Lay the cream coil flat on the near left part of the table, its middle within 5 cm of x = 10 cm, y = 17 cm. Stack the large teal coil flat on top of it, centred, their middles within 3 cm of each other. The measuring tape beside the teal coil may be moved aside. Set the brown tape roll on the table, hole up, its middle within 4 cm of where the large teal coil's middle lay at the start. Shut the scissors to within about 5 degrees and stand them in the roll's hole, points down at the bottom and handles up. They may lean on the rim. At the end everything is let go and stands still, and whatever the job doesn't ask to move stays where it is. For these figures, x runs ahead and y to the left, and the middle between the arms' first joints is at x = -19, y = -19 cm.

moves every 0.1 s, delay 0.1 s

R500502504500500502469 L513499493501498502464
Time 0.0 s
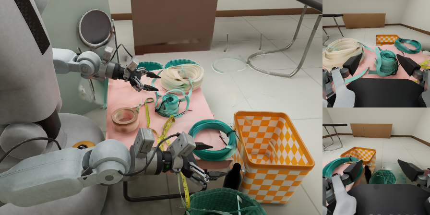C538 R542628354595525521521500402092e382625321 L499632455596529493492502400093e337607467

R501504509499500505469 L526497487501496503464
R501501513499500505477e513500489 L533492481501495502472
R501498509500500502492e511497482 L522495488501497501491e528517507
R501500508499500503500 L522496486500498501500e531515512
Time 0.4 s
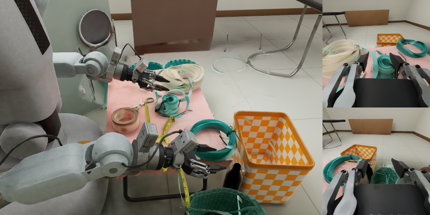C538 R542630356593530520521501402063e385625320 L508632451594533500498504400057e347615463

R501503510499500505500 L527499486502496503500
R501500514499500504500e515500492 L532495480501495503500
R501499509e512498486 L521497487500497502500e534513502
R501500509499499503500 L521496487500497502500e537511506
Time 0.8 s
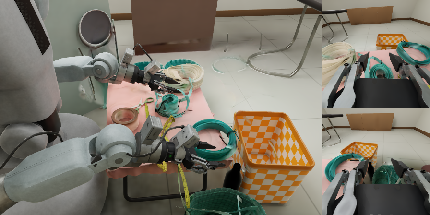C538 R542631360591536519520501402062e389625317 L518631446593536506504505400057e362623462

R501503510499500505500 L526497485503495504500
R502501512499501505500e517501496 L532493477502495504500
R501500509e515497487 L520496486501497503500e545505515
R501500511498499504500 L509495491505501505500e556488564
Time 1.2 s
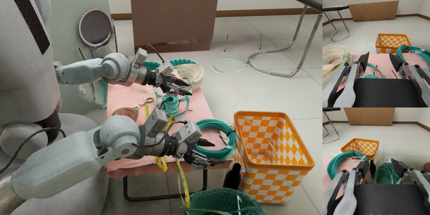C538 R542633363589543517519501402062e395625314 L528629440590541513511507401057e381626465

R501504515498500507500 L503496491509503509500
R502503518497500507500 L500490493513509508500e578454589
R502505518497499507500 L496490495513513508500e562445573
R502505518497499508500e548480477 L492491499513513508500
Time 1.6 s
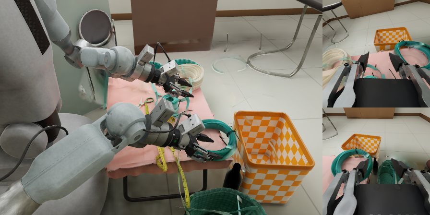C538 R543635370584552516518502402062e410620303 L529629436585551511501519402057e407614494

R503505516497500508500e547481485 L490490498512513508500
R504503515497500507500 L485492499511513509500e540435541
R503505516498500507500 L484491501512513508500
R503505516498501508500 L482491502512513508500
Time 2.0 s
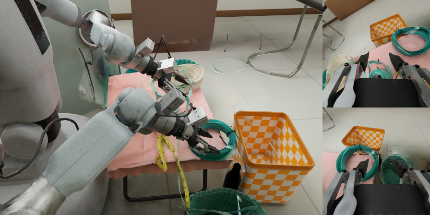C538 R543638376577562514517501402062e427613298 L523627436578562505479534408057e424589513

R502506518498501508500e539486505 L479493501512513508500
R503502511498500504500e528485498 L480493501512513508500
R503500502 L479496500511513509500e526425506
R502500497 L480496501512512509500
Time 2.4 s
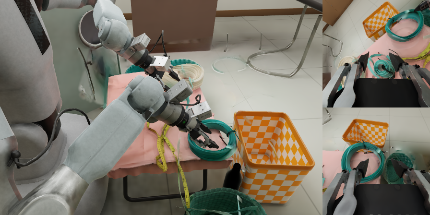C538 R543639382571569513517501401062e439608299 L514626435570572502457543421057e436561520

Re510486488 L480497502512512509500
Re513481485 L480499498512514508500e521427483
R502499497 L481500500512513508500
R499501500 L482501499507514508500
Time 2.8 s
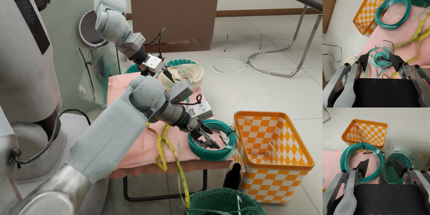C538 R544639382571569512517500401062e443604296 L505626435560580502438548438057e443532517

R499502500e512481487 L485502498502516508500e488448493
Re516476484 L485503500500517508500e482459498
R502499496 L486503500500517507500
L486504500499516507500
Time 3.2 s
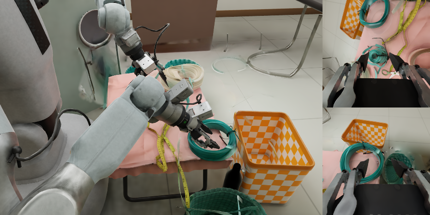C538 R544639382571569512517500401062e446600293 L498627432549587490419541458057e440512514

Re512480489 L487505498499516508500e488478497
Re514477488 L488506498499516508500e495472489
R501498498 L489506499500516507500
R499501500 L488507499499516508500
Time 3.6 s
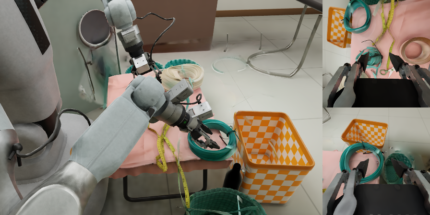C538 R544639382571569512517500401062e449596291 L491629430534591478407529479057e436504513

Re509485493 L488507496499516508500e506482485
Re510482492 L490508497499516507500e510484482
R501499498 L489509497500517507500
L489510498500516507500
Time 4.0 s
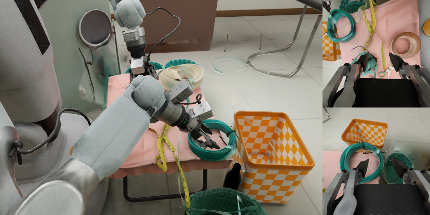C538 R544639382571569512517500401062e451592290 L484632427516594469402518504057e438499508

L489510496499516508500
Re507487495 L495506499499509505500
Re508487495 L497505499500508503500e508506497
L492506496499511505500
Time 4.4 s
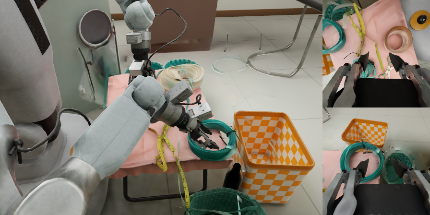C538 R544639382571569512516500401062e452590289 L480635426501594466403509522057e443499504

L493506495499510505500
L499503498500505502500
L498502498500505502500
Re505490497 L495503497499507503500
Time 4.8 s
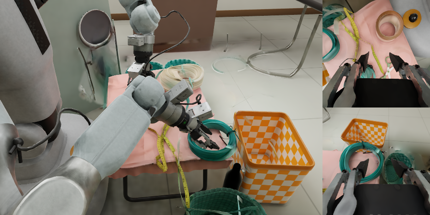C538 R544640381571569512517500401062e453589289 L477637425492594466406504533057e446501502

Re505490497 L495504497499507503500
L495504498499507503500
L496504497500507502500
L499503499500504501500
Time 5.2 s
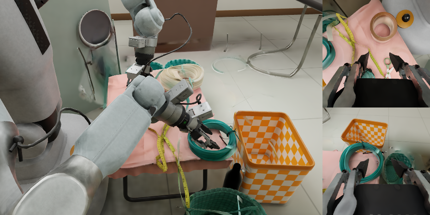C538 R544639381571569512517500401062e454587288 L475638424484593466410500543057e449502500

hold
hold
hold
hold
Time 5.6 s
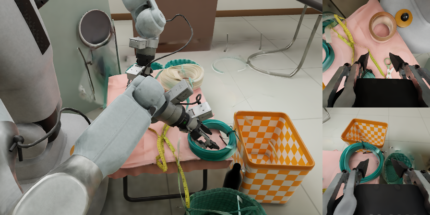C538 R544639381571569512516500401062e454587288 L475639424483592466411500545057e451503499

hold
R503507498 L499502485
R507513496 L498505470
R506513494 L498504474
R505515494 L497505475
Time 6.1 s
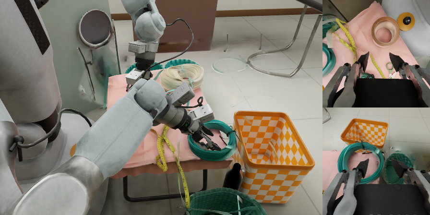C538 R545642381571569513517501401062e454587288 L474640417483592466411500545057e454504495

R506518496 L498506469
R504516496 L498504475e513511490
R503515499 L498510480e512515493
R504515501 L498515480
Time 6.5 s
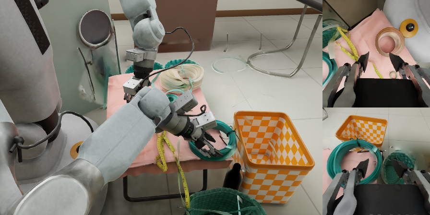C538 R548647380571569512517500401062e453588288 L473643407483592466411500545057e460507490

R502516500 L496514480
R501509500 L499507489
R501508500 L499508494
R501508501 L499511495
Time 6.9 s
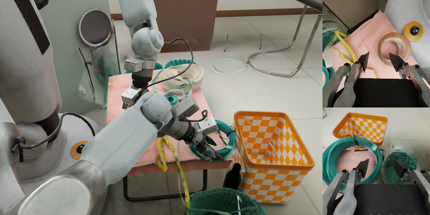C538 R549651380571569512517500401062e453589289 L472647401482592466411500545057e464512486

R501509500 L497512496
R501507501 L498510497
R501506501 L499508497
R500506501 L499507498
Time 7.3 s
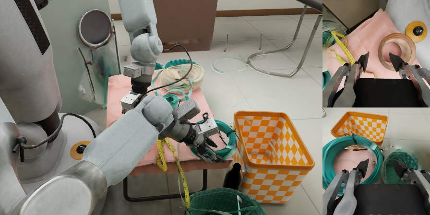C538 R550653379571569512516500401062e453589290 L472651399482592466411500545057e466515485

R500506501 L499507498e503510502
R500506501 L499508498e503511502
R500506501 L499505497
R500504501 L501502498
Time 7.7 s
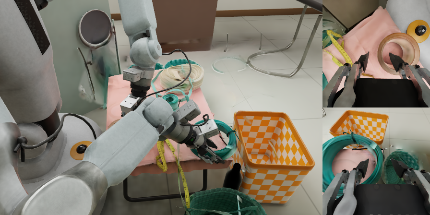C538 R550655380571569512516500401062e453590290 L471654399482592466411499545057e467518485

R499503501
R499502501
R499502501
R499502501
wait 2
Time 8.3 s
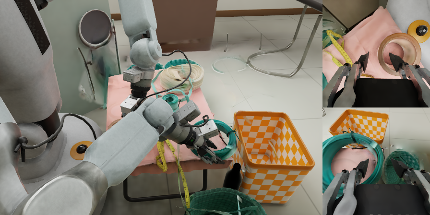C538 R550655380571569512517500401062e453590290 L471654398482592466411500545057e468518484

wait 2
R500500500500500500460 L500500500500500500460
R500500500500500500460 L500500500500500500460
R500500500500500500460 L500500500500500500460
R500500500500500500466 L500500500500500500473
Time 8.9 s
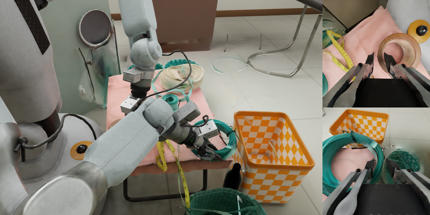C538 R550656380571569512516500401028e453590290 L471654398482592466411500545021e468518484

R500500500500500500477 L500501501500500500485
R500500500500500500478 L500500501500500500486
R500500500500500500478 L500500501500500500486
hold
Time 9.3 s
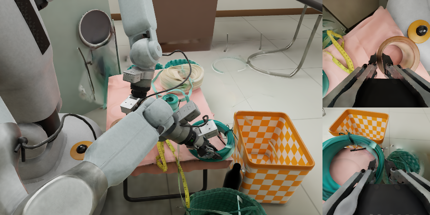C538 R550656380571569512516500401022e453590290 L471654398482592466411500545015e466517485

R500484500 L500480512500496500490
R500467500 L501459524500492500490
R498456502 L501450528500491500490
R493455503 L499450528500492500490
R485470504501494498490 L503462527500493500490e462486536
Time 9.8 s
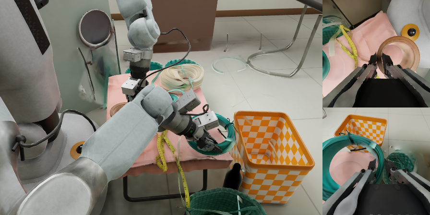C538 R548645380570570511516500401022e454587288 L472639408486593465406500535015e456508496

R485479505501489498490 L508472525500494500490e468496531
R482487501500489500490 L510476524499494500490
R489490502500493499490 L508484514499496500490
R487493502500493499490 L511492516500496500490
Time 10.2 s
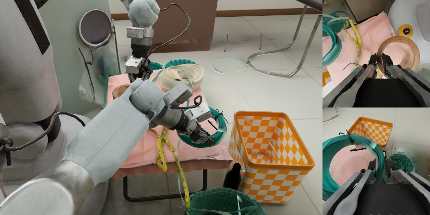C538 R541638381569569521528501404022e451582282 L475628418490592463404500527015e443504507

R479496504500490500490e493481484 L517493523500494500490
R476497503500489500490e492479482 L524493529500493500490
R486496502500493499490 L515495519500496500490
R485496502500493499490 L517497518500496500490
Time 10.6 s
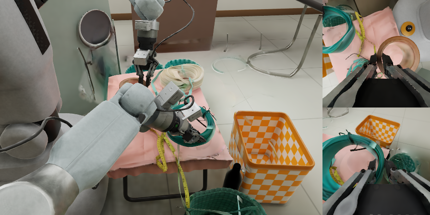C538 R533638383566569530540501408022e448577276 L482625427492592463402499520015e438504511

R479496504500491499490 L520498523500495500490
R475498503499490500490 L527498529500494499490e492510511
R482499502500493500490e495485491 L517498518500496500490e494509509
R483499502500493500490e495484491 L518498516499496500490
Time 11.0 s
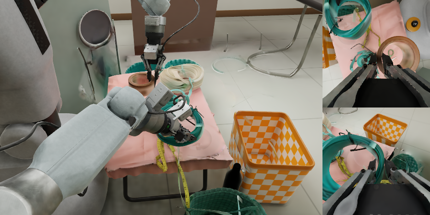C538 R525637385562569537551501414022e444573272 L489625436494593463401499514015e435506514

R480497503500490499490 L522498521499495500490
R476497503500489500490 L527499528500493499490
R484498501499494500490 L517499518500496500490
R484497502500494499490 L521500512500495500490
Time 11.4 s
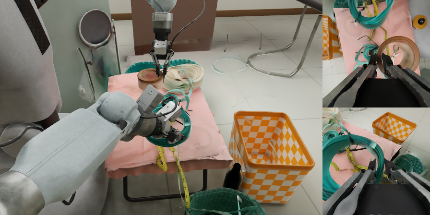C538 R517637386557569545562501421022e440567268 L498624444497592462400500507015e435508516

R478497504500490499490 L529500510500493500490
R474499503500489500490 L536499511500491500490
R484499502500494500490 L523499507500494500490e507509499
R485498502500494500490e497488495 L522500495500495500490e511509496
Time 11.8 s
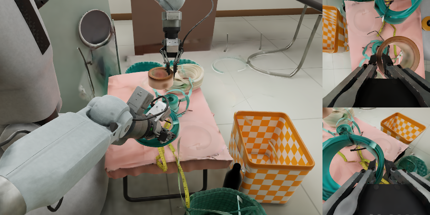C538 R508637388551569552571500430022e437564265 L509625449500593462400499498015e439510514

R480497503500491500490e495485494 L526501483499493500490
R476497503500489500490 L532501479500493499490
R485497502500493499490 L520501488500496500490
R485498502500494499490 L517500483500496500490
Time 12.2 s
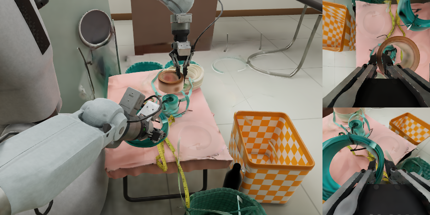C538 R500637389544569557579500439022e435560263 L518626444504593462401499489015e446513510

R479497504500491500490 L520501475500494500490
R475498504500490500490 L522501467499495500490
R486497502500494500490 L514501480499497500490e513507490
R494498501 L515501481500497500490
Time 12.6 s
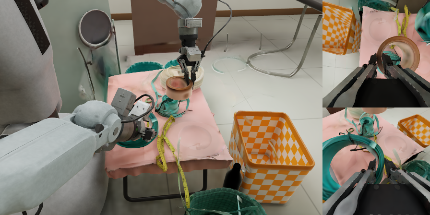C538 R492637390537569562586500449022e432558262 L526627435506593463402499482015e453514504

R500498500 L519502475500495500490
R501498499 L521501467499495499490
R501498499 L514500480499496500490
R501498500 L514500480500496500490
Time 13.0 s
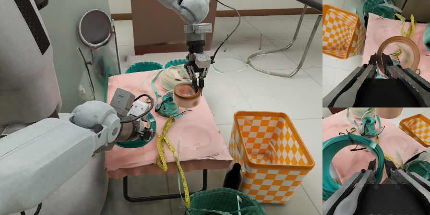C538 R491637390536569562586501449022e432557262 L533628425509593463403499476015e459517498

L520501474500495500490
L521501466499496500490e519500470
L515500480499497500490e512495477
Re503494500 L515504484501496499490
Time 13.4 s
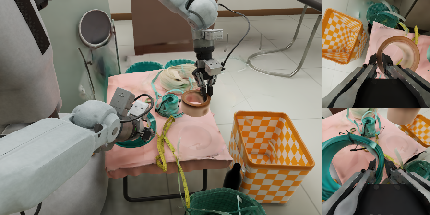C538 R491637390536569562586501449022e432557262 L540629415510592463405499470015e465519489

Re503494500 L520507479501494499490
L519509468499494500490
L514504480499496500490
L510513488e509505481
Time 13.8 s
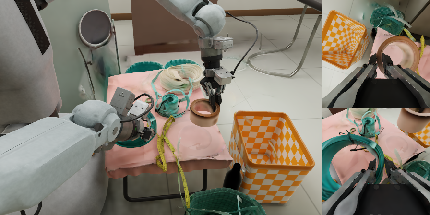C538 R491636390536569562586500449022e432556262 L547633406514593465407500463015e470522480

L510524487500498500490e511512479
L508531487
L506519492
L505515497
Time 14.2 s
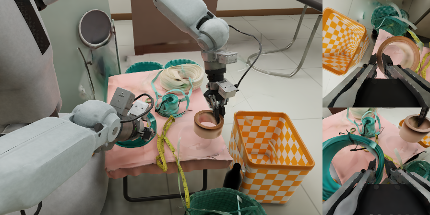C538 R491636390536569562586500449022e433556262 L550642401514593465408499461015e474527474

L503516499
L499518499
L500513498
L501510499
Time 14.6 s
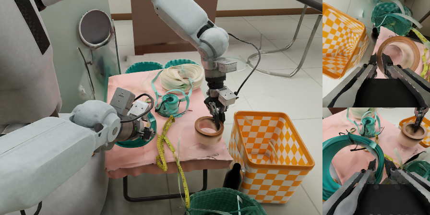C538 R491636390536569562586500449022e433556262 L551649401514593465408500461015e475531472

Re502495500 L501508499
Re503494500 L501507499
L500506498
L500507499
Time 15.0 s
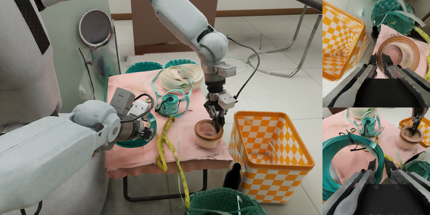C538 R491636390536569562586500449022e433555262 L551652401514593465408500461015e476534471

L500507499
L500504499
hold
L501499498
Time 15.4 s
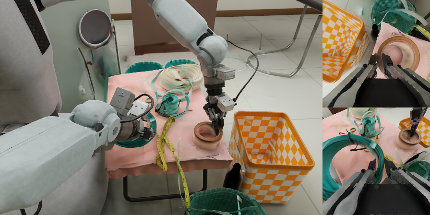C538 R491636390536569562586500449022e433555262 L551655401514593465408500461015e476535471

L501499498
hold
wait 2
L500499499499499500540
L500499499499499500540
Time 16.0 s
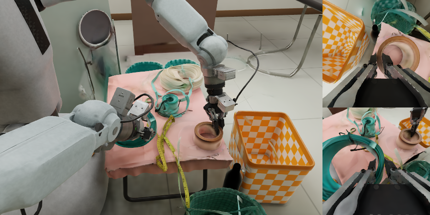C538 R491636390536569562586500449022e434554262 L551654401515593465408500461017e476535471

L499494500500500500540
L499489501500500500540
L500467502500500500540
L498450503500499500528
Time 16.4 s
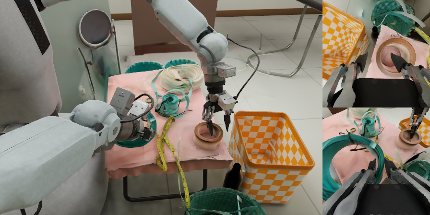C538 R491636390536569562586500449022e434554262 L550651401514593465408499461071e475532472

L489449513501496501513
L475462525502494504500
L470481529503494504500
L472492526503495503500
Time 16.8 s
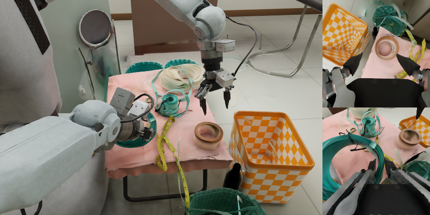C538 R491636390536569562586500449022e434554262 L545633408514594468411498455092e470519480

L470499525503495504500e486476510
L481499517502496503500e491475498
L483498519503497502500
L477499524503495503500
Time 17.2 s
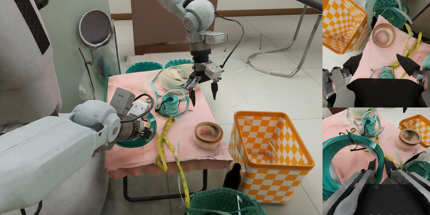C538 R491636390536569562586500449022e434554262 L536631417512595472414496449092e465511485

L474498529503494504500
L481499518502497503500e491479498
L482498517502496502500e490476494
L477498525503495503500
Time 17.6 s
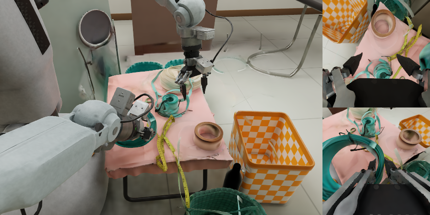C538 R491636390536569562586500449022e434554262 L528630426510596476418494443092e460505488

L473499530503494504500
L482499519502496503500e490482497
L481499517502496502500e491479491
L477498524503495503500
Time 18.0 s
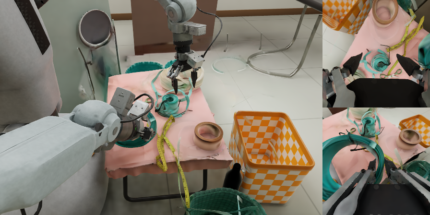C538 R491636390536569562586500449022e434554262 L520629435508597479423493437092e455498489

L472499528503494504500
L482499518502496502500e491484494
L478502513502496503500e493482487
L470505516504495504500
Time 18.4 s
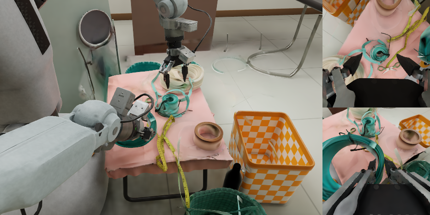C538 R491636390536569562586500449022e434554262 L512629443506598483428492431092e450491488

L465507518504493504500
L476505511502495503500e495486488
L475508504502496503500e500486479
L470512502503495503500
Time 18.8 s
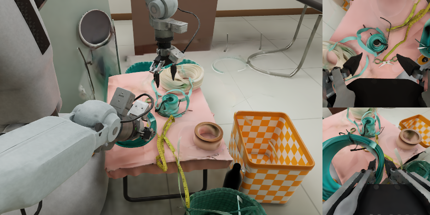C538 R491636390536569562586500449022e434554262 L502631448503599487434492426092e447486485

L462515502503494505500
L474510501502496503500e502494485
L478514500502497503500e507497483
L474520502503496503500
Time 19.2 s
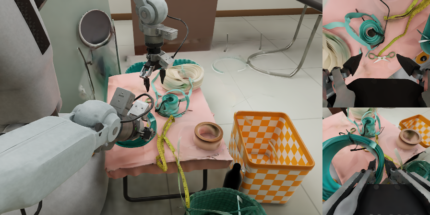C538 R491636390536569562586500449022e434554262 L491636448500600490439492421092e448484480

L470524501503495504500
L477517500502496503500
L486516502
L490517504
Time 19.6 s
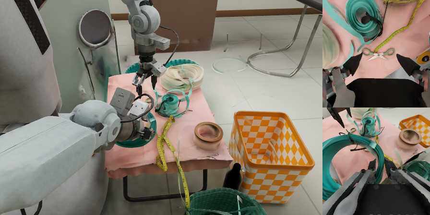C538 R491636390536569562586500449022e434554262 L483644448497600493444493417092e452487478

L490517505
L493514504
L494511503
L495509503e502509510
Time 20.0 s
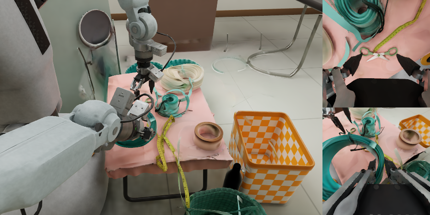C538 R491636390536569562586500449022e434554262 L480650449497600493444493417092e455490479

L496508503e501509511
L495507501
L496506501
L496507502
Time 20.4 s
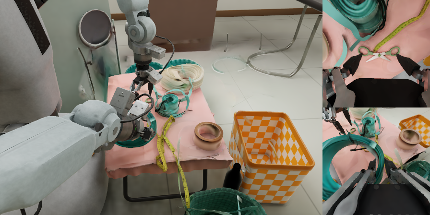C538 R491636390536569562586500449022e434554262 L479653450497600493444493417092e456493481

L497505502
L498502502
hold
hold
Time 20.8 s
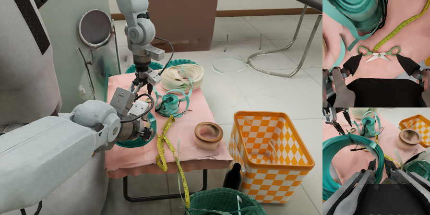C538 R491636390536569562586500449022e434554262 L478654451497600493444493417092e457495481

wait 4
L498503499
L497506499
L497507498500499501500
L498505498
L501504498e501506505
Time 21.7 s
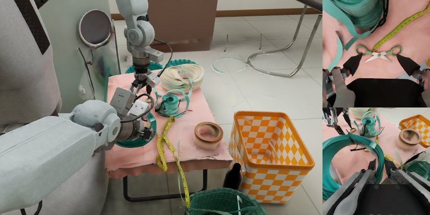C538 R491636390536569562586500449022e434554262 L477657451496600494445492417092e458496482

L501506498e501507507
L501504498
L501503498
L502503498
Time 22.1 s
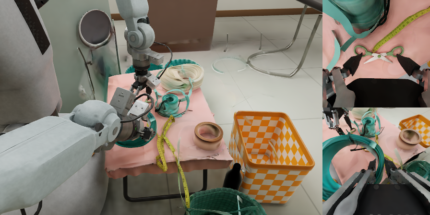C538 R491636390536569562586500449022e434554262 L477658451496600494445492417092e459499483

L501504498
L501503498
L500502496
L499501494
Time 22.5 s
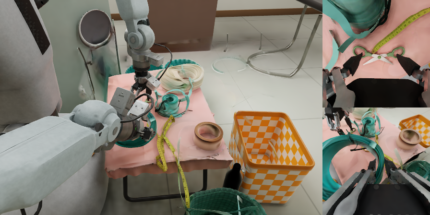C538 R491636390536569562586500449022e434554262 L477660451496600494446493416092e460500483

L498501493501500498500
L497501494503500497500
L496502494503501498500e502504500
L497502495503501498500e502506503
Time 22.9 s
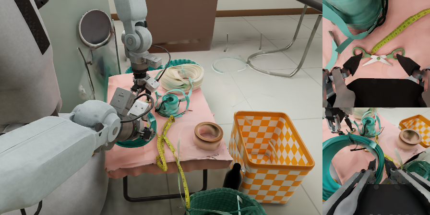C538 R491636390536569562586500449022e434554262 L477661450499600497445497416092e461500482

L498503497
L498502496
L500500500
hold
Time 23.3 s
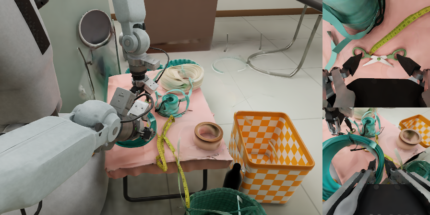C538 R491636390536569562586500449022e434554262 L476661449501600500445500417093e461501482

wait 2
L500498500
L500496500
L500496500
hold
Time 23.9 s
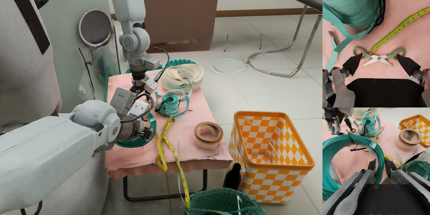C538 R491636390536569562586500449022e434554262 L477660449501600499445500416092e460501483

hold
hold
L496499501500500500486
L493499504500500500486
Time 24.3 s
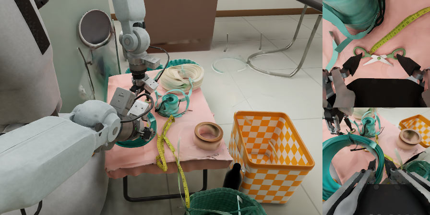C538 R491636390536569562586500449022e434554262 L476660449501600499445500416091e460501483

L490499507501500500489
L490499507
L491499505e495500509
L494500504e496501509
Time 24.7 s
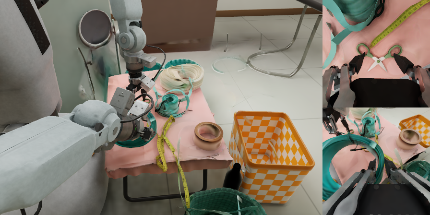C538 R491636390536569562586500449022e434554262 L473660452501600500445500416079e459500484

L495500502
L494500503
L494500504
L494500504
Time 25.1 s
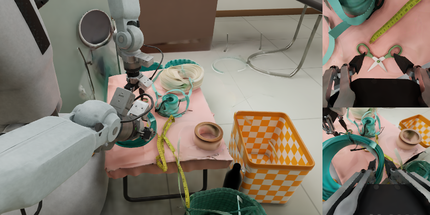C538 R491636390536569562586500449022e434554262 L470660453500600500445500416079e458500487

L497500503
hold
hold
hold
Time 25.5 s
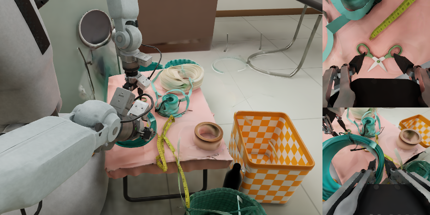C538 R491636390536569562586500449022e434554262 L469660454500600500445500416079e457500488

hold
L500497500500500500460
L500496500500500500460
L500497500500500500460
L499499500500500500460
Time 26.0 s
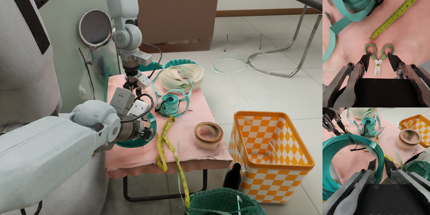C538 R491636390536569562586500449022e434554262 L469659454501600500445500417044e456499488

L499500500500500500462
L499500500500500500469
L500500500500500500469
L500500500500500500469
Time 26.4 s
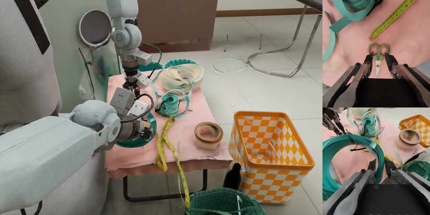C538 R491636390536569562586500449022e434554262 L469659454501600500445500417032e456499488

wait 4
L500500499500500500514
L501500499
L503500497
L505500496500500500492
L504501497500500500489
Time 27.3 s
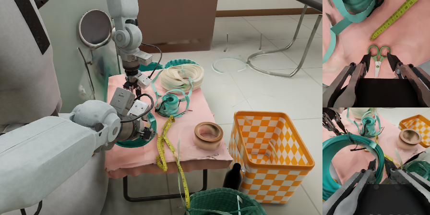C538 R491636390536569562586500449022e434554262 L470659454501600500445501416043e456499487

L501501498500500501491
hold
hold
hold
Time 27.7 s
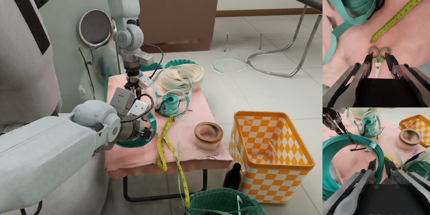C538 R491636390536569562586500449022e434554262 L471659453500600500445500416033e457499487

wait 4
L500500500500500500467
L500500500500500500467
L500500500500500500478
L500500500500500500494
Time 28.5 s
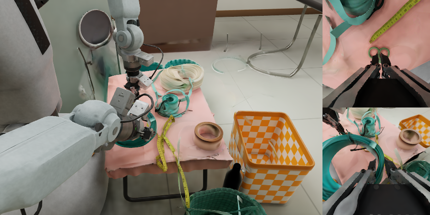C538 R491636390536569562586500449022e434554262 L471659453500600500445500416007e457499487

L500500500500500500494
L500500500500500500494
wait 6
L500477500
L500454500
L502445500
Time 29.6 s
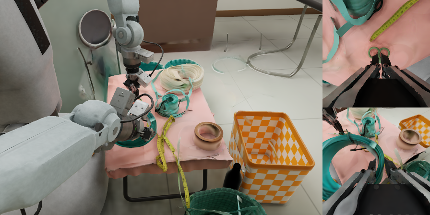C538 R491636390536569562586500449022e434554262 L470653453500600500445500417007e453494487

L500446501
L511451496498502498494
L521457491497505496494
L530472488496508495494e486480482
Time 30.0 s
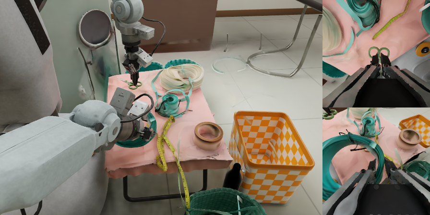C538 R491636390536569562586500449022e434554262 L473632452501600498443499418007e438480487

L534485486495510494494e499487478
L533491491496509494494
L533492489495508495494
L534493486495509495494e508502492
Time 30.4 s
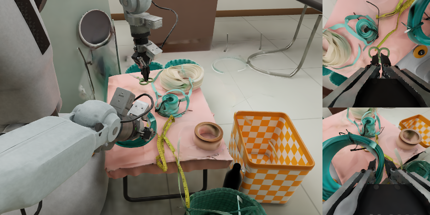C538 R491636390536569562586500449022e434554262 L485625446507599491432498427007e436475483

L536494486495509495494e510501489
L522497494498506497494
L522496493497505496494
L528495486495509496494
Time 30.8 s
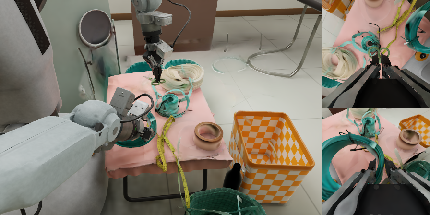C538 R491636390536569562586500449022e434554262 L496623441511598484424498435007e439477481

L534494484495509495494
L523495491497505496494
L520496489497505497494
L525497482495506496494
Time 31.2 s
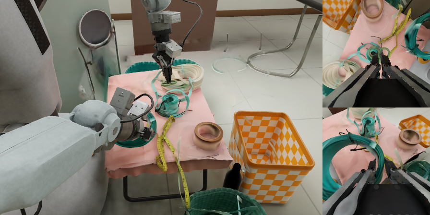C538 R491636390536569562586500449022e434554262 L506621435514596477417498444007e443479481

L532496479494507494494
L519497488496504497494
L517498486496501497494e507511508
L522498477494500496494e510515510
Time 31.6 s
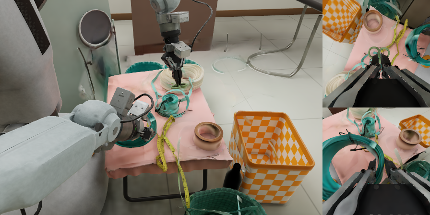C538 R491636390536569562586500449022e434554262 L515620428517594469413499450007e447483482

L525498473493500495494
L516498484496500497494
L514498484496499497494
L520498475494499496494
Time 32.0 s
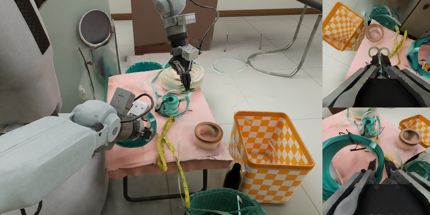C538 R491636390536569562586500449022e434554262 L523619420522590462414500450007e451488483

L522499470493500496494e514519504
L514499483495500497494e508514506
L515499484495500497494
L520499477494500496494
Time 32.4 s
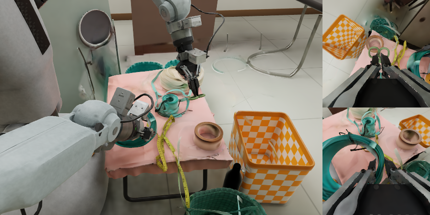C538 R491636390536569562586500449022e434554262 L529619410526585455414499450007e455494484

L522499471493500496494
L514498483496500497494e508514503
L515499483496500497494e508517505
L520500476494499496494
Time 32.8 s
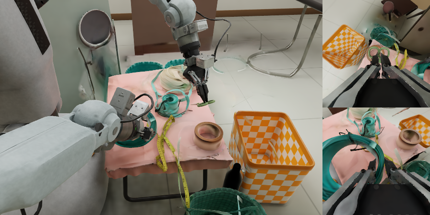C538 R491636390536569562586500449022e434554262 L536618401529581448413499450007e459499483

L521501474493500496494
L514500483495500497494
L512504489497499498494
L510507487497500498494e508518501
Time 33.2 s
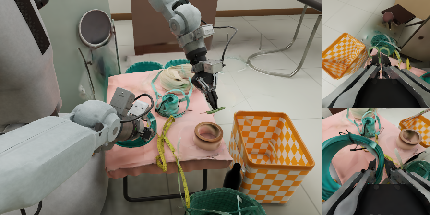C538 R491636390536569562586500449022e434554262 L543619392533575442414499450007e463506482

L508508487498500498494e508519503
L508505492498499498494
L507503493
L506504494498500499494
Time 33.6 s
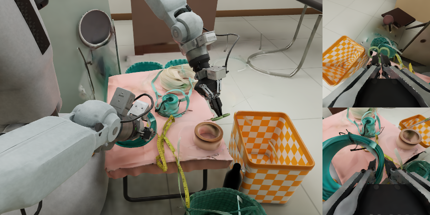C538 R491636390536569562586500449022e434554262 L545622388534572440414499450007e466512482

L505503494
L505503496
L505502494499500499494e502511503
L504502495e502512505
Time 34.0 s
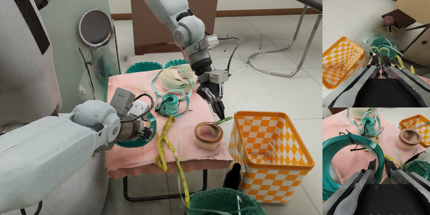C538 R491636390536569562586500449022e434554262 L547623385535571439413499450007e468514481

L503502499
L503499500
L502499501
hold
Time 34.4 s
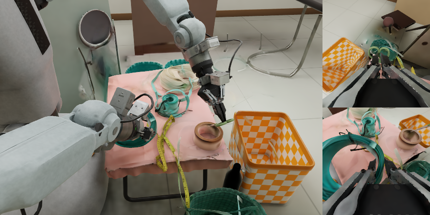C538 R491636390536569562586500449022e434554262 L548624384535571438414499450007e468517482

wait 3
L499512503502500501494
L498524506505500502494
L497519504504500502494
L498516503503500502494e503512501
L499518504504500502494e503515502
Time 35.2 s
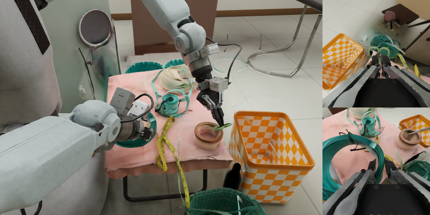C538 R491636390536569562586500449022e434554262 L547631386534574442414500450007e470519480

L498518503503500502494
L500509501
L499508502501500501494
L498509503
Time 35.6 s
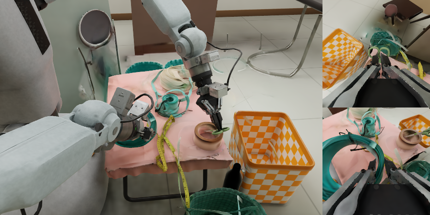C538 R491636390536569562586500449022e434554262 L547636387532577445414500450007e471523480

L497510503502500501494
L497509503e501510504
L498508502501500501494e500511506
L498508503
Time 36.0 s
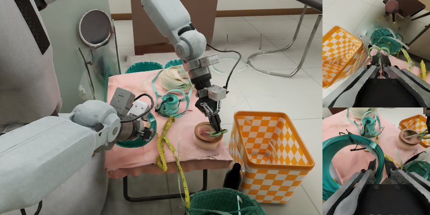C538 R491636390536569562586500449022e434554262 L546639388531578446414500450007e471525480

L499507502501500501494
L499505502
L499503501
L499502501
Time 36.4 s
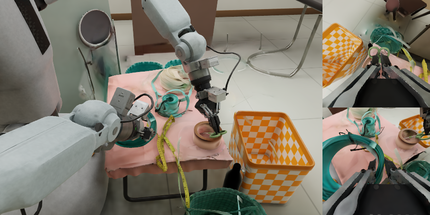C538 R491636390536569562586500449022e434554262 L546641389531579447414499449007e471527481

L499502501
L499502501
L499502500
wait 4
L499501500500500500514
L499501500500500500512
L499500500500500500509
L501498499
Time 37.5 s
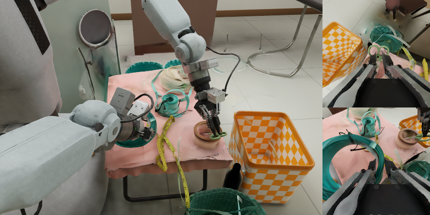C538 R491636390536569562586500449022e434554262 L545642389530579447414499450017e471527481

L501498500
L501498500
L501498500
L499491504
L496484509
L492478515505507499500
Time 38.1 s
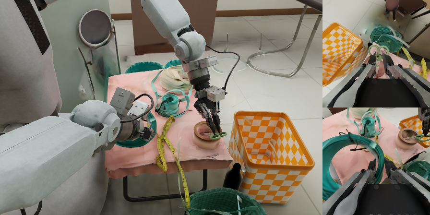C538 R491636390536569562586500449022e434554262 L545640390531579447414500449018e470525482

L487475518509514498500
L491475521510516496500e489475507
L491479525510516497500e489479508
L492483527509515497500
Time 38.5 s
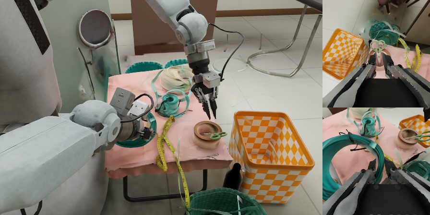C538 R491636390536569562586500449022e434554262 L540630398524584452406508468018e466515485

L494485529510515496500
L493491533510515497500
L494493534510515497500
L496495537510515497500
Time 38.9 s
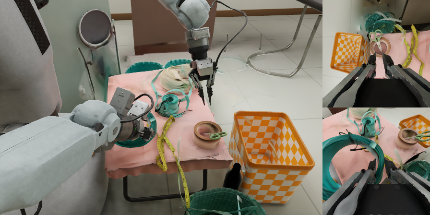C538 R491636390536569562586500449022e434554262 L537625410518590460402516493018e462507486

L496494537510515497500e492492507
L496495537510515497500e492494509
L496495534509515497500
L495497534510515497500
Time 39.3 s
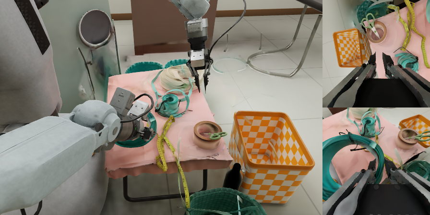C538 R491636390536569562586500449022e434554262 L535623425513594470404520519018e459503488

L494499536510515497500
L492502535510515497500
L492503536510515497500e492496509
L491504534510515498500e492498511
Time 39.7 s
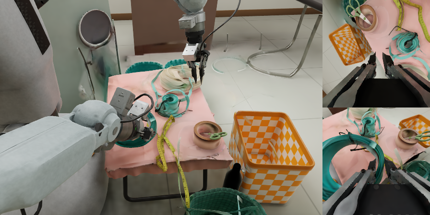C538 R491636390536569562586500449022e434554262 L532623440513597481413520544018e456499488

L491505533510515498500
L490506533510516497500
L490507535510515497500
L489508534510515498500
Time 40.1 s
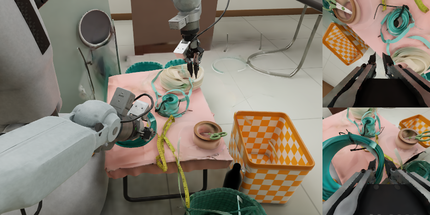C538 R491636390536569562586500449022e434554262 L529625454515599493427516566018e453497492

L489508533509516498500e490499512
L492505520505509499500e493502511
L493505517504507499500
L495504520506510498500
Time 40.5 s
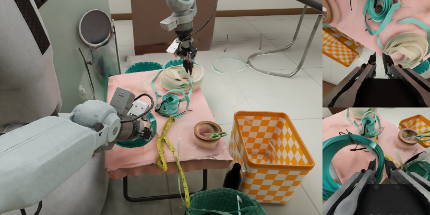C538 R491636390536569562586500449022e434554262 L526627466517598501441510580018e449496495

L492506522506508499500
L495504511503505499500
L496503509503504499500
L496502511503505499500
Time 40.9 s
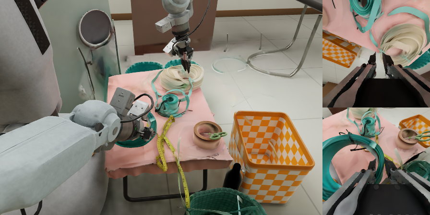C538 R491636390536569562586500449022e434554262 L525629472520598506450505586018e447496496

L496503511503504500500
L496503509502503500500
L497502508502503500500
L496502508502503500500
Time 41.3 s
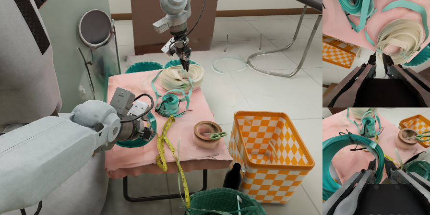C538 R491636390536569562586500449022e434554262 L524630476522597508455502589018e446495497

L497502508502503499500
L497502508502503500500
L498501505
L499500502e498503504
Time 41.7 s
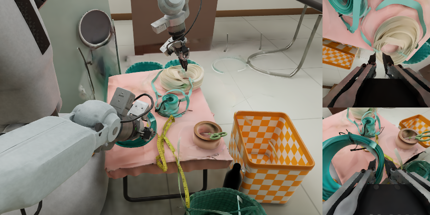C538 R491636390536569562586500449022e434554262 L523630479523597510459500591018e445495498

Le498503504
hold
hold
hold
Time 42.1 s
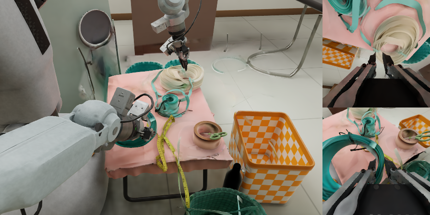C538 R491636390536569562586500449022e434554262 L523630479523597510459500591018e445496499

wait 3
L502505500500500500540
L503510500500499500540
L505512500500498499540
L506511499500499499540
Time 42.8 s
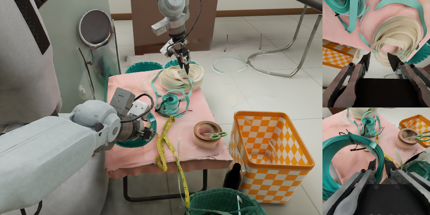C538 R491636390536569562586500449022e434554262 L523633480522597511459500591053e447497499

L505511499500499500534
L506511500500498500521
L508518501500499499508
L508523502
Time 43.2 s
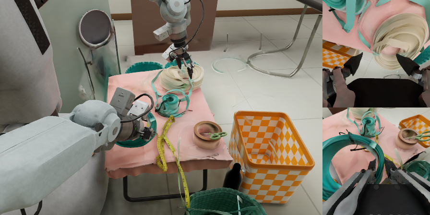C538 R491636390536569562586500449022e434554262 L525638480522597511457500590091e450501498

L506522503
L505511502
L505508501
L506510501
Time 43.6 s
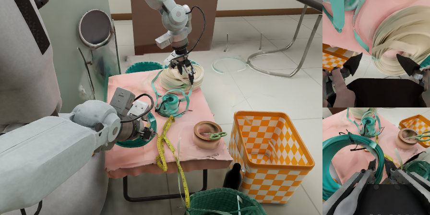C538 R491636390536569562586500449022e434554262 L527646481523597511457500590092e454506497

L504511501e505511502
L504508501e503510503
L504506501
L504506502
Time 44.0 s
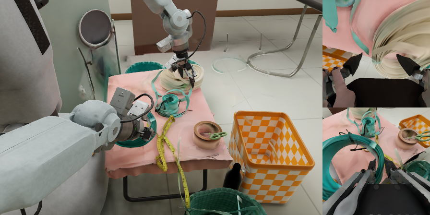C538 R491636390536569562586500449022e434554262 L528650481523597511457500590092e456509497

L504506501
L504506500
L504504500
L503501500
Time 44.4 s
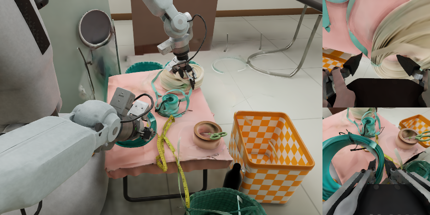C538 R491636390536569562586500449022e434554262 L528652481522597511457500590092e457511497

L502500499
L502499499
L502499499
L502499499
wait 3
L500500500500500500460
L500500500500500500460
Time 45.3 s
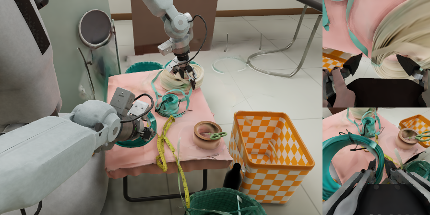C538 R491636390536569562586500449022e434554262 L529653481523597511457500590087e457511497

L500500500500500500460
L500500500500500500460
L500500499500500500460
L498501499500500501460
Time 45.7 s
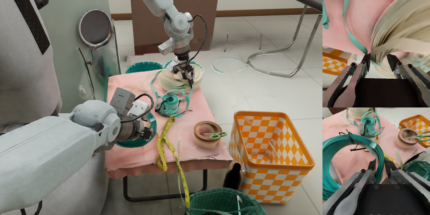C538 R491636390536569562586500449022e434554262 L530652482523597512457500590041e457511497

L498501499500500501461
L499501500500500501461
L499501500500500500461
L496483511
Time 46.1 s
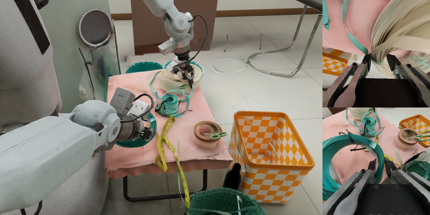C538 R491636390536569562586500449022e434554262 L529652481523597511457500590040e456510497

L494465521
L486460525501495499490
L475468517500491499490
L464485506500490500490
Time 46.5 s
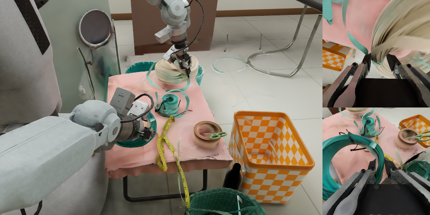C538 R491636390536569562586500449022e434554262 L524641488522597512453500588040e448504502

L465494501500490500490e477496517
L466499497500491501490e481500516
L467498497500490500490
L467497496500490499490
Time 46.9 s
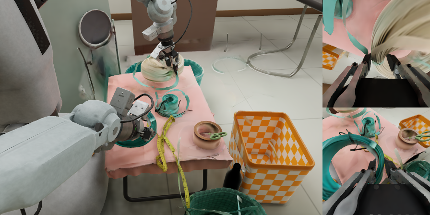C538 R491636390536569562586500449022e434554262 L510639489520597516440499580040e439501508

L467499498500490500490
L466499498500490501490
L465498498500489500490
L466499498500490500490e481504513
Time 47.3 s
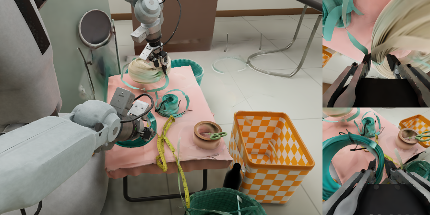C538 R491636390536569562586500449022e434554262 L496638487517597518428500569040e433500512

L467507495500491500490e488508512
L472512493500491500490
L474513493499493501490
L485514494500497500490
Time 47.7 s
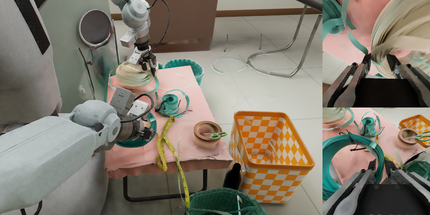C538 R491636390536569562586500449022e434554262 L483642485515597521419500559040e430503516

L493515495
L497513495
L499510497
L500508498
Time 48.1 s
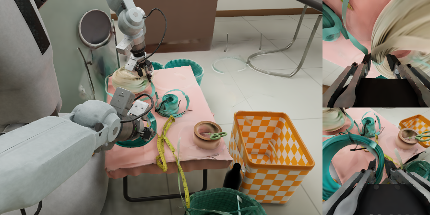C538 R491636390536569562586500449022e434554262 L479648483514597521418499557040e433506516

L500506498
L501505499
L501506499
L501506499
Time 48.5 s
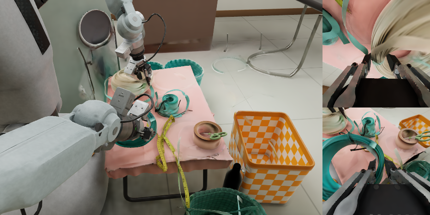C538 R491636390536569562586500449022e434554262 L478651482514597521418499558040e435508515

L502504499
L503501501
L503500501
L503500501
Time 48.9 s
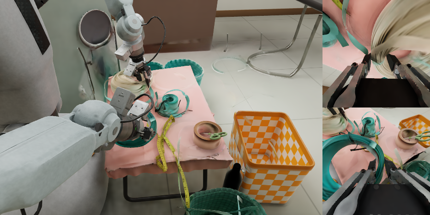C538 R491636390536569562586500449022e434555262 L478652481514597521418499558040e436509515

L503500501
L503500501
L503500501
L503500501
L503500501
R499495509500499500490 L503500501500500500536
R499491519500498500490 L503499501500500500536
R499485530501497499490 L502495500500499499532
R499484533501497499490 L500491498500499500513
R499485530500497499490 L498491498
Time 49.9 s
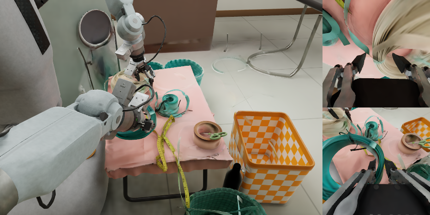C538 R491633398535569563587501451022e440557265 L479651481514597521418499557073e436508515

R499487530500497499490 L497481496
R499488533501497499490 L495470493
R499489535501496500490e534501524 L494465492
R501493521e525493517 L496478495
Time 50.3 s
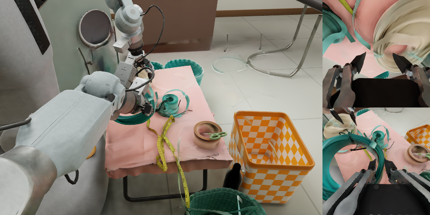C538 R489628412532569565589501455022e451561273 L477642479514597521418499557075e431504515

R501496521499498499490 L499477498
R499498529499498499490 L500469500
R497496537500497499490 L504463500
R499498536500497500490e532496533 L512474509499498500500
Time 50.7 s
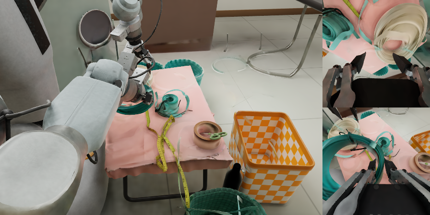C538 R488627423530569566591500458022e462561282 L477630478513597521418499557075e424498516

R498499536500497500490e531491534 L522484519498495500500
R500500534500497499490 L527487526499493500500
R500501520 L517492517500496500500
R501501520500499499490e516490523 L517495517499496500500e499505504
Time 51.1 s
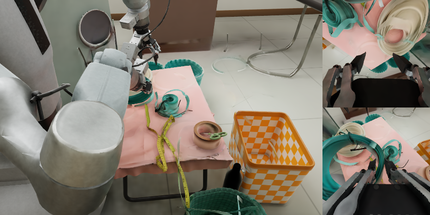C538 R487626437527569567593501462022e473560296 L484624484512597520415500553075e419497517

R500501528500499499490e521488532 L522497521498496501500e501508504
R498500535500497499490 L528496527499495500500
R500502521 L518497518500496500500
R501501521500498500490 L518497517500496500500
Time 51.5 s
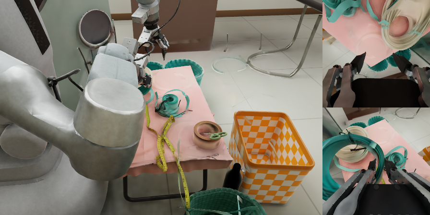C538 R486627448525569568594500465022e480558307 L493622492510598519412500548075e421499518

R500501529e515489532 L522497521499496501500
R498500536500498500490e516487539 L528495527499495501500
R502500521 L519496519499496500500
R502501520499498499490 L519496519500496500500e506507501
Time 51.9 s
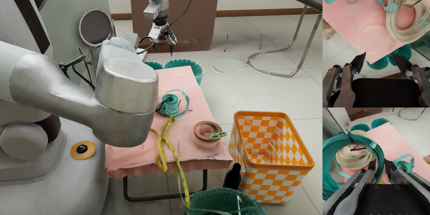C538 R484627459523569569595501468022e485556319 L501621500508598518410500544075e424500517

R500501528 L522497521499496501500
R498500536500497500490 L527496526499495500500
R501500523e505492523 L518497519500496500500
R502503521500499500490e504493522 L518497518499496500500
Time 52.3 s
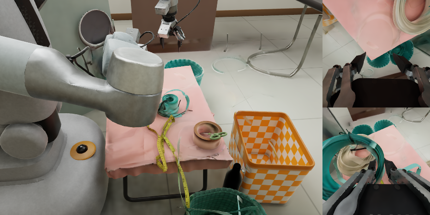C538 R483627470521569569596501471022e487556330 L510620508507598517408500539075e428503516

R501505528500498499490 L522497521498496501500
R498505531 L526495526500495500500
R500504521500499500490 L519496519500497500500
R501507516 L508497509
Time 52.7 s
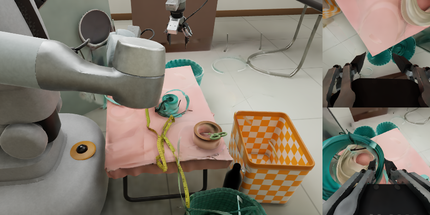C538 R482629480519569570596500474022e488556340 L518620515505599516406500534075e433504515

R501510514 L502499504
R499512513 L500499500
R500510510
R501508508
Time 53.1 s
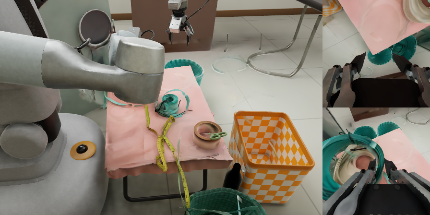C538 R482632486519569570597500474022e488558346 L519619517505599516406500534075e434505514

R500506507
R500506506
R500505506
R500506506
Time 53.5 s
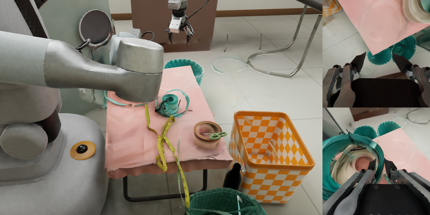C538 R482634488519569570597500474022e487559349 L519619517505599516406500534075e434505514

R500505506
R500504503
R501503500
R501502500
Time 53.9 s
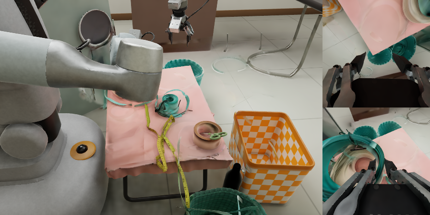C538 R482635490519569570597500474022e487560351 L519619517505599515406500534075e434505514

R501502499
R501502499
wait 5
R500500500500500500533
R500499500500500500533
R500493499500500500529
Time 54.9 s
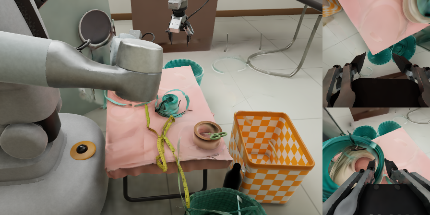C538 R482636490519569570597500474033e487560350 L519619517505599516406500534075e434505514

R500488498500500500512
R501470494
R501457491
R505454483
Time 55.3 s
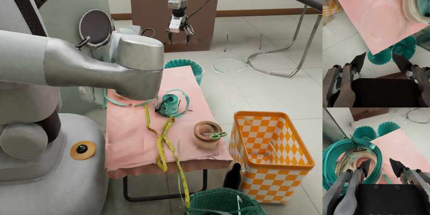C538 R482629488519570569596500473053e488557347 L519619517505599515406500534075e434505514

R507461474
R510474469
R508483472e500475470
R506490475e499475475
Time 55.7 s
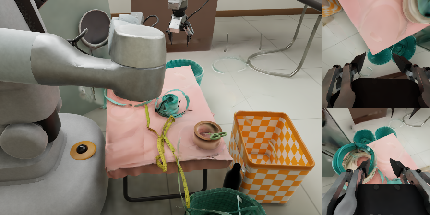C538 R486617477519569570596500473054e489549336 L519619517505599515406500534075e434505514

R504493485
R502495488
R502495487
R504495486e498481488
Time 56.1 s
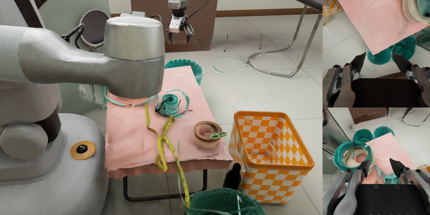C538 R488614470519569570596500474054e488542329 L519619517505599515406500534075e434505514

R502496489e498479492
R502496492
R501497493
R501496493
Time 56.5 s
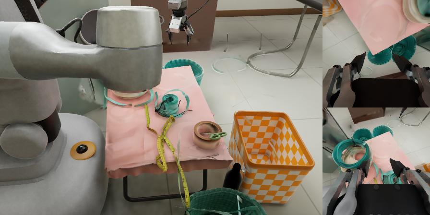C538 R490613466519569570596500474054e487537326 L519619517505599515406500534075e434505514

R501496493e498486495
R501497493e498484496
R501497496
R500498498
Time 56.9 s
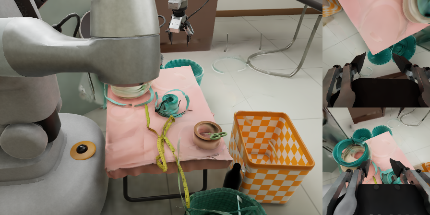C538 R491613464519569570596500474054e487534324 L519619517505599515406500534075e434505514

R498498500
R498498500
R498498500
hold
hold
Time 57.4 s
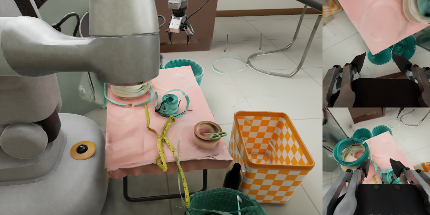C538 R491612463519569570597500474054e487533323 L519619517505599515406500534075e434505514

hold
hold
hold
hold
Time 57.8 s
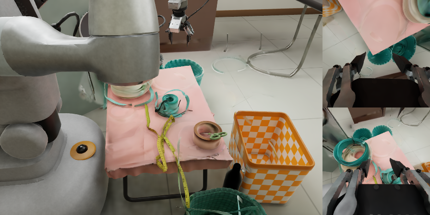C538 R491612463519569570597500474054e487533323 L519619517505599515406500534075e434505514

hold
hold
hold
hold
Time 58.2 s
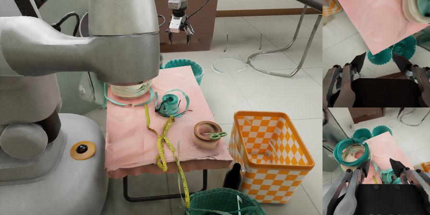C538 R491612463519569570597500474054e487533323 L519619517505599515406500534075e434505514

hold
hold
hold
hold
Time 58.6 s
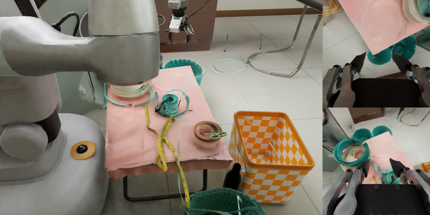C538 R491612463519569570597500474054e487533323 L519619517505599515406500534075e434505514

done
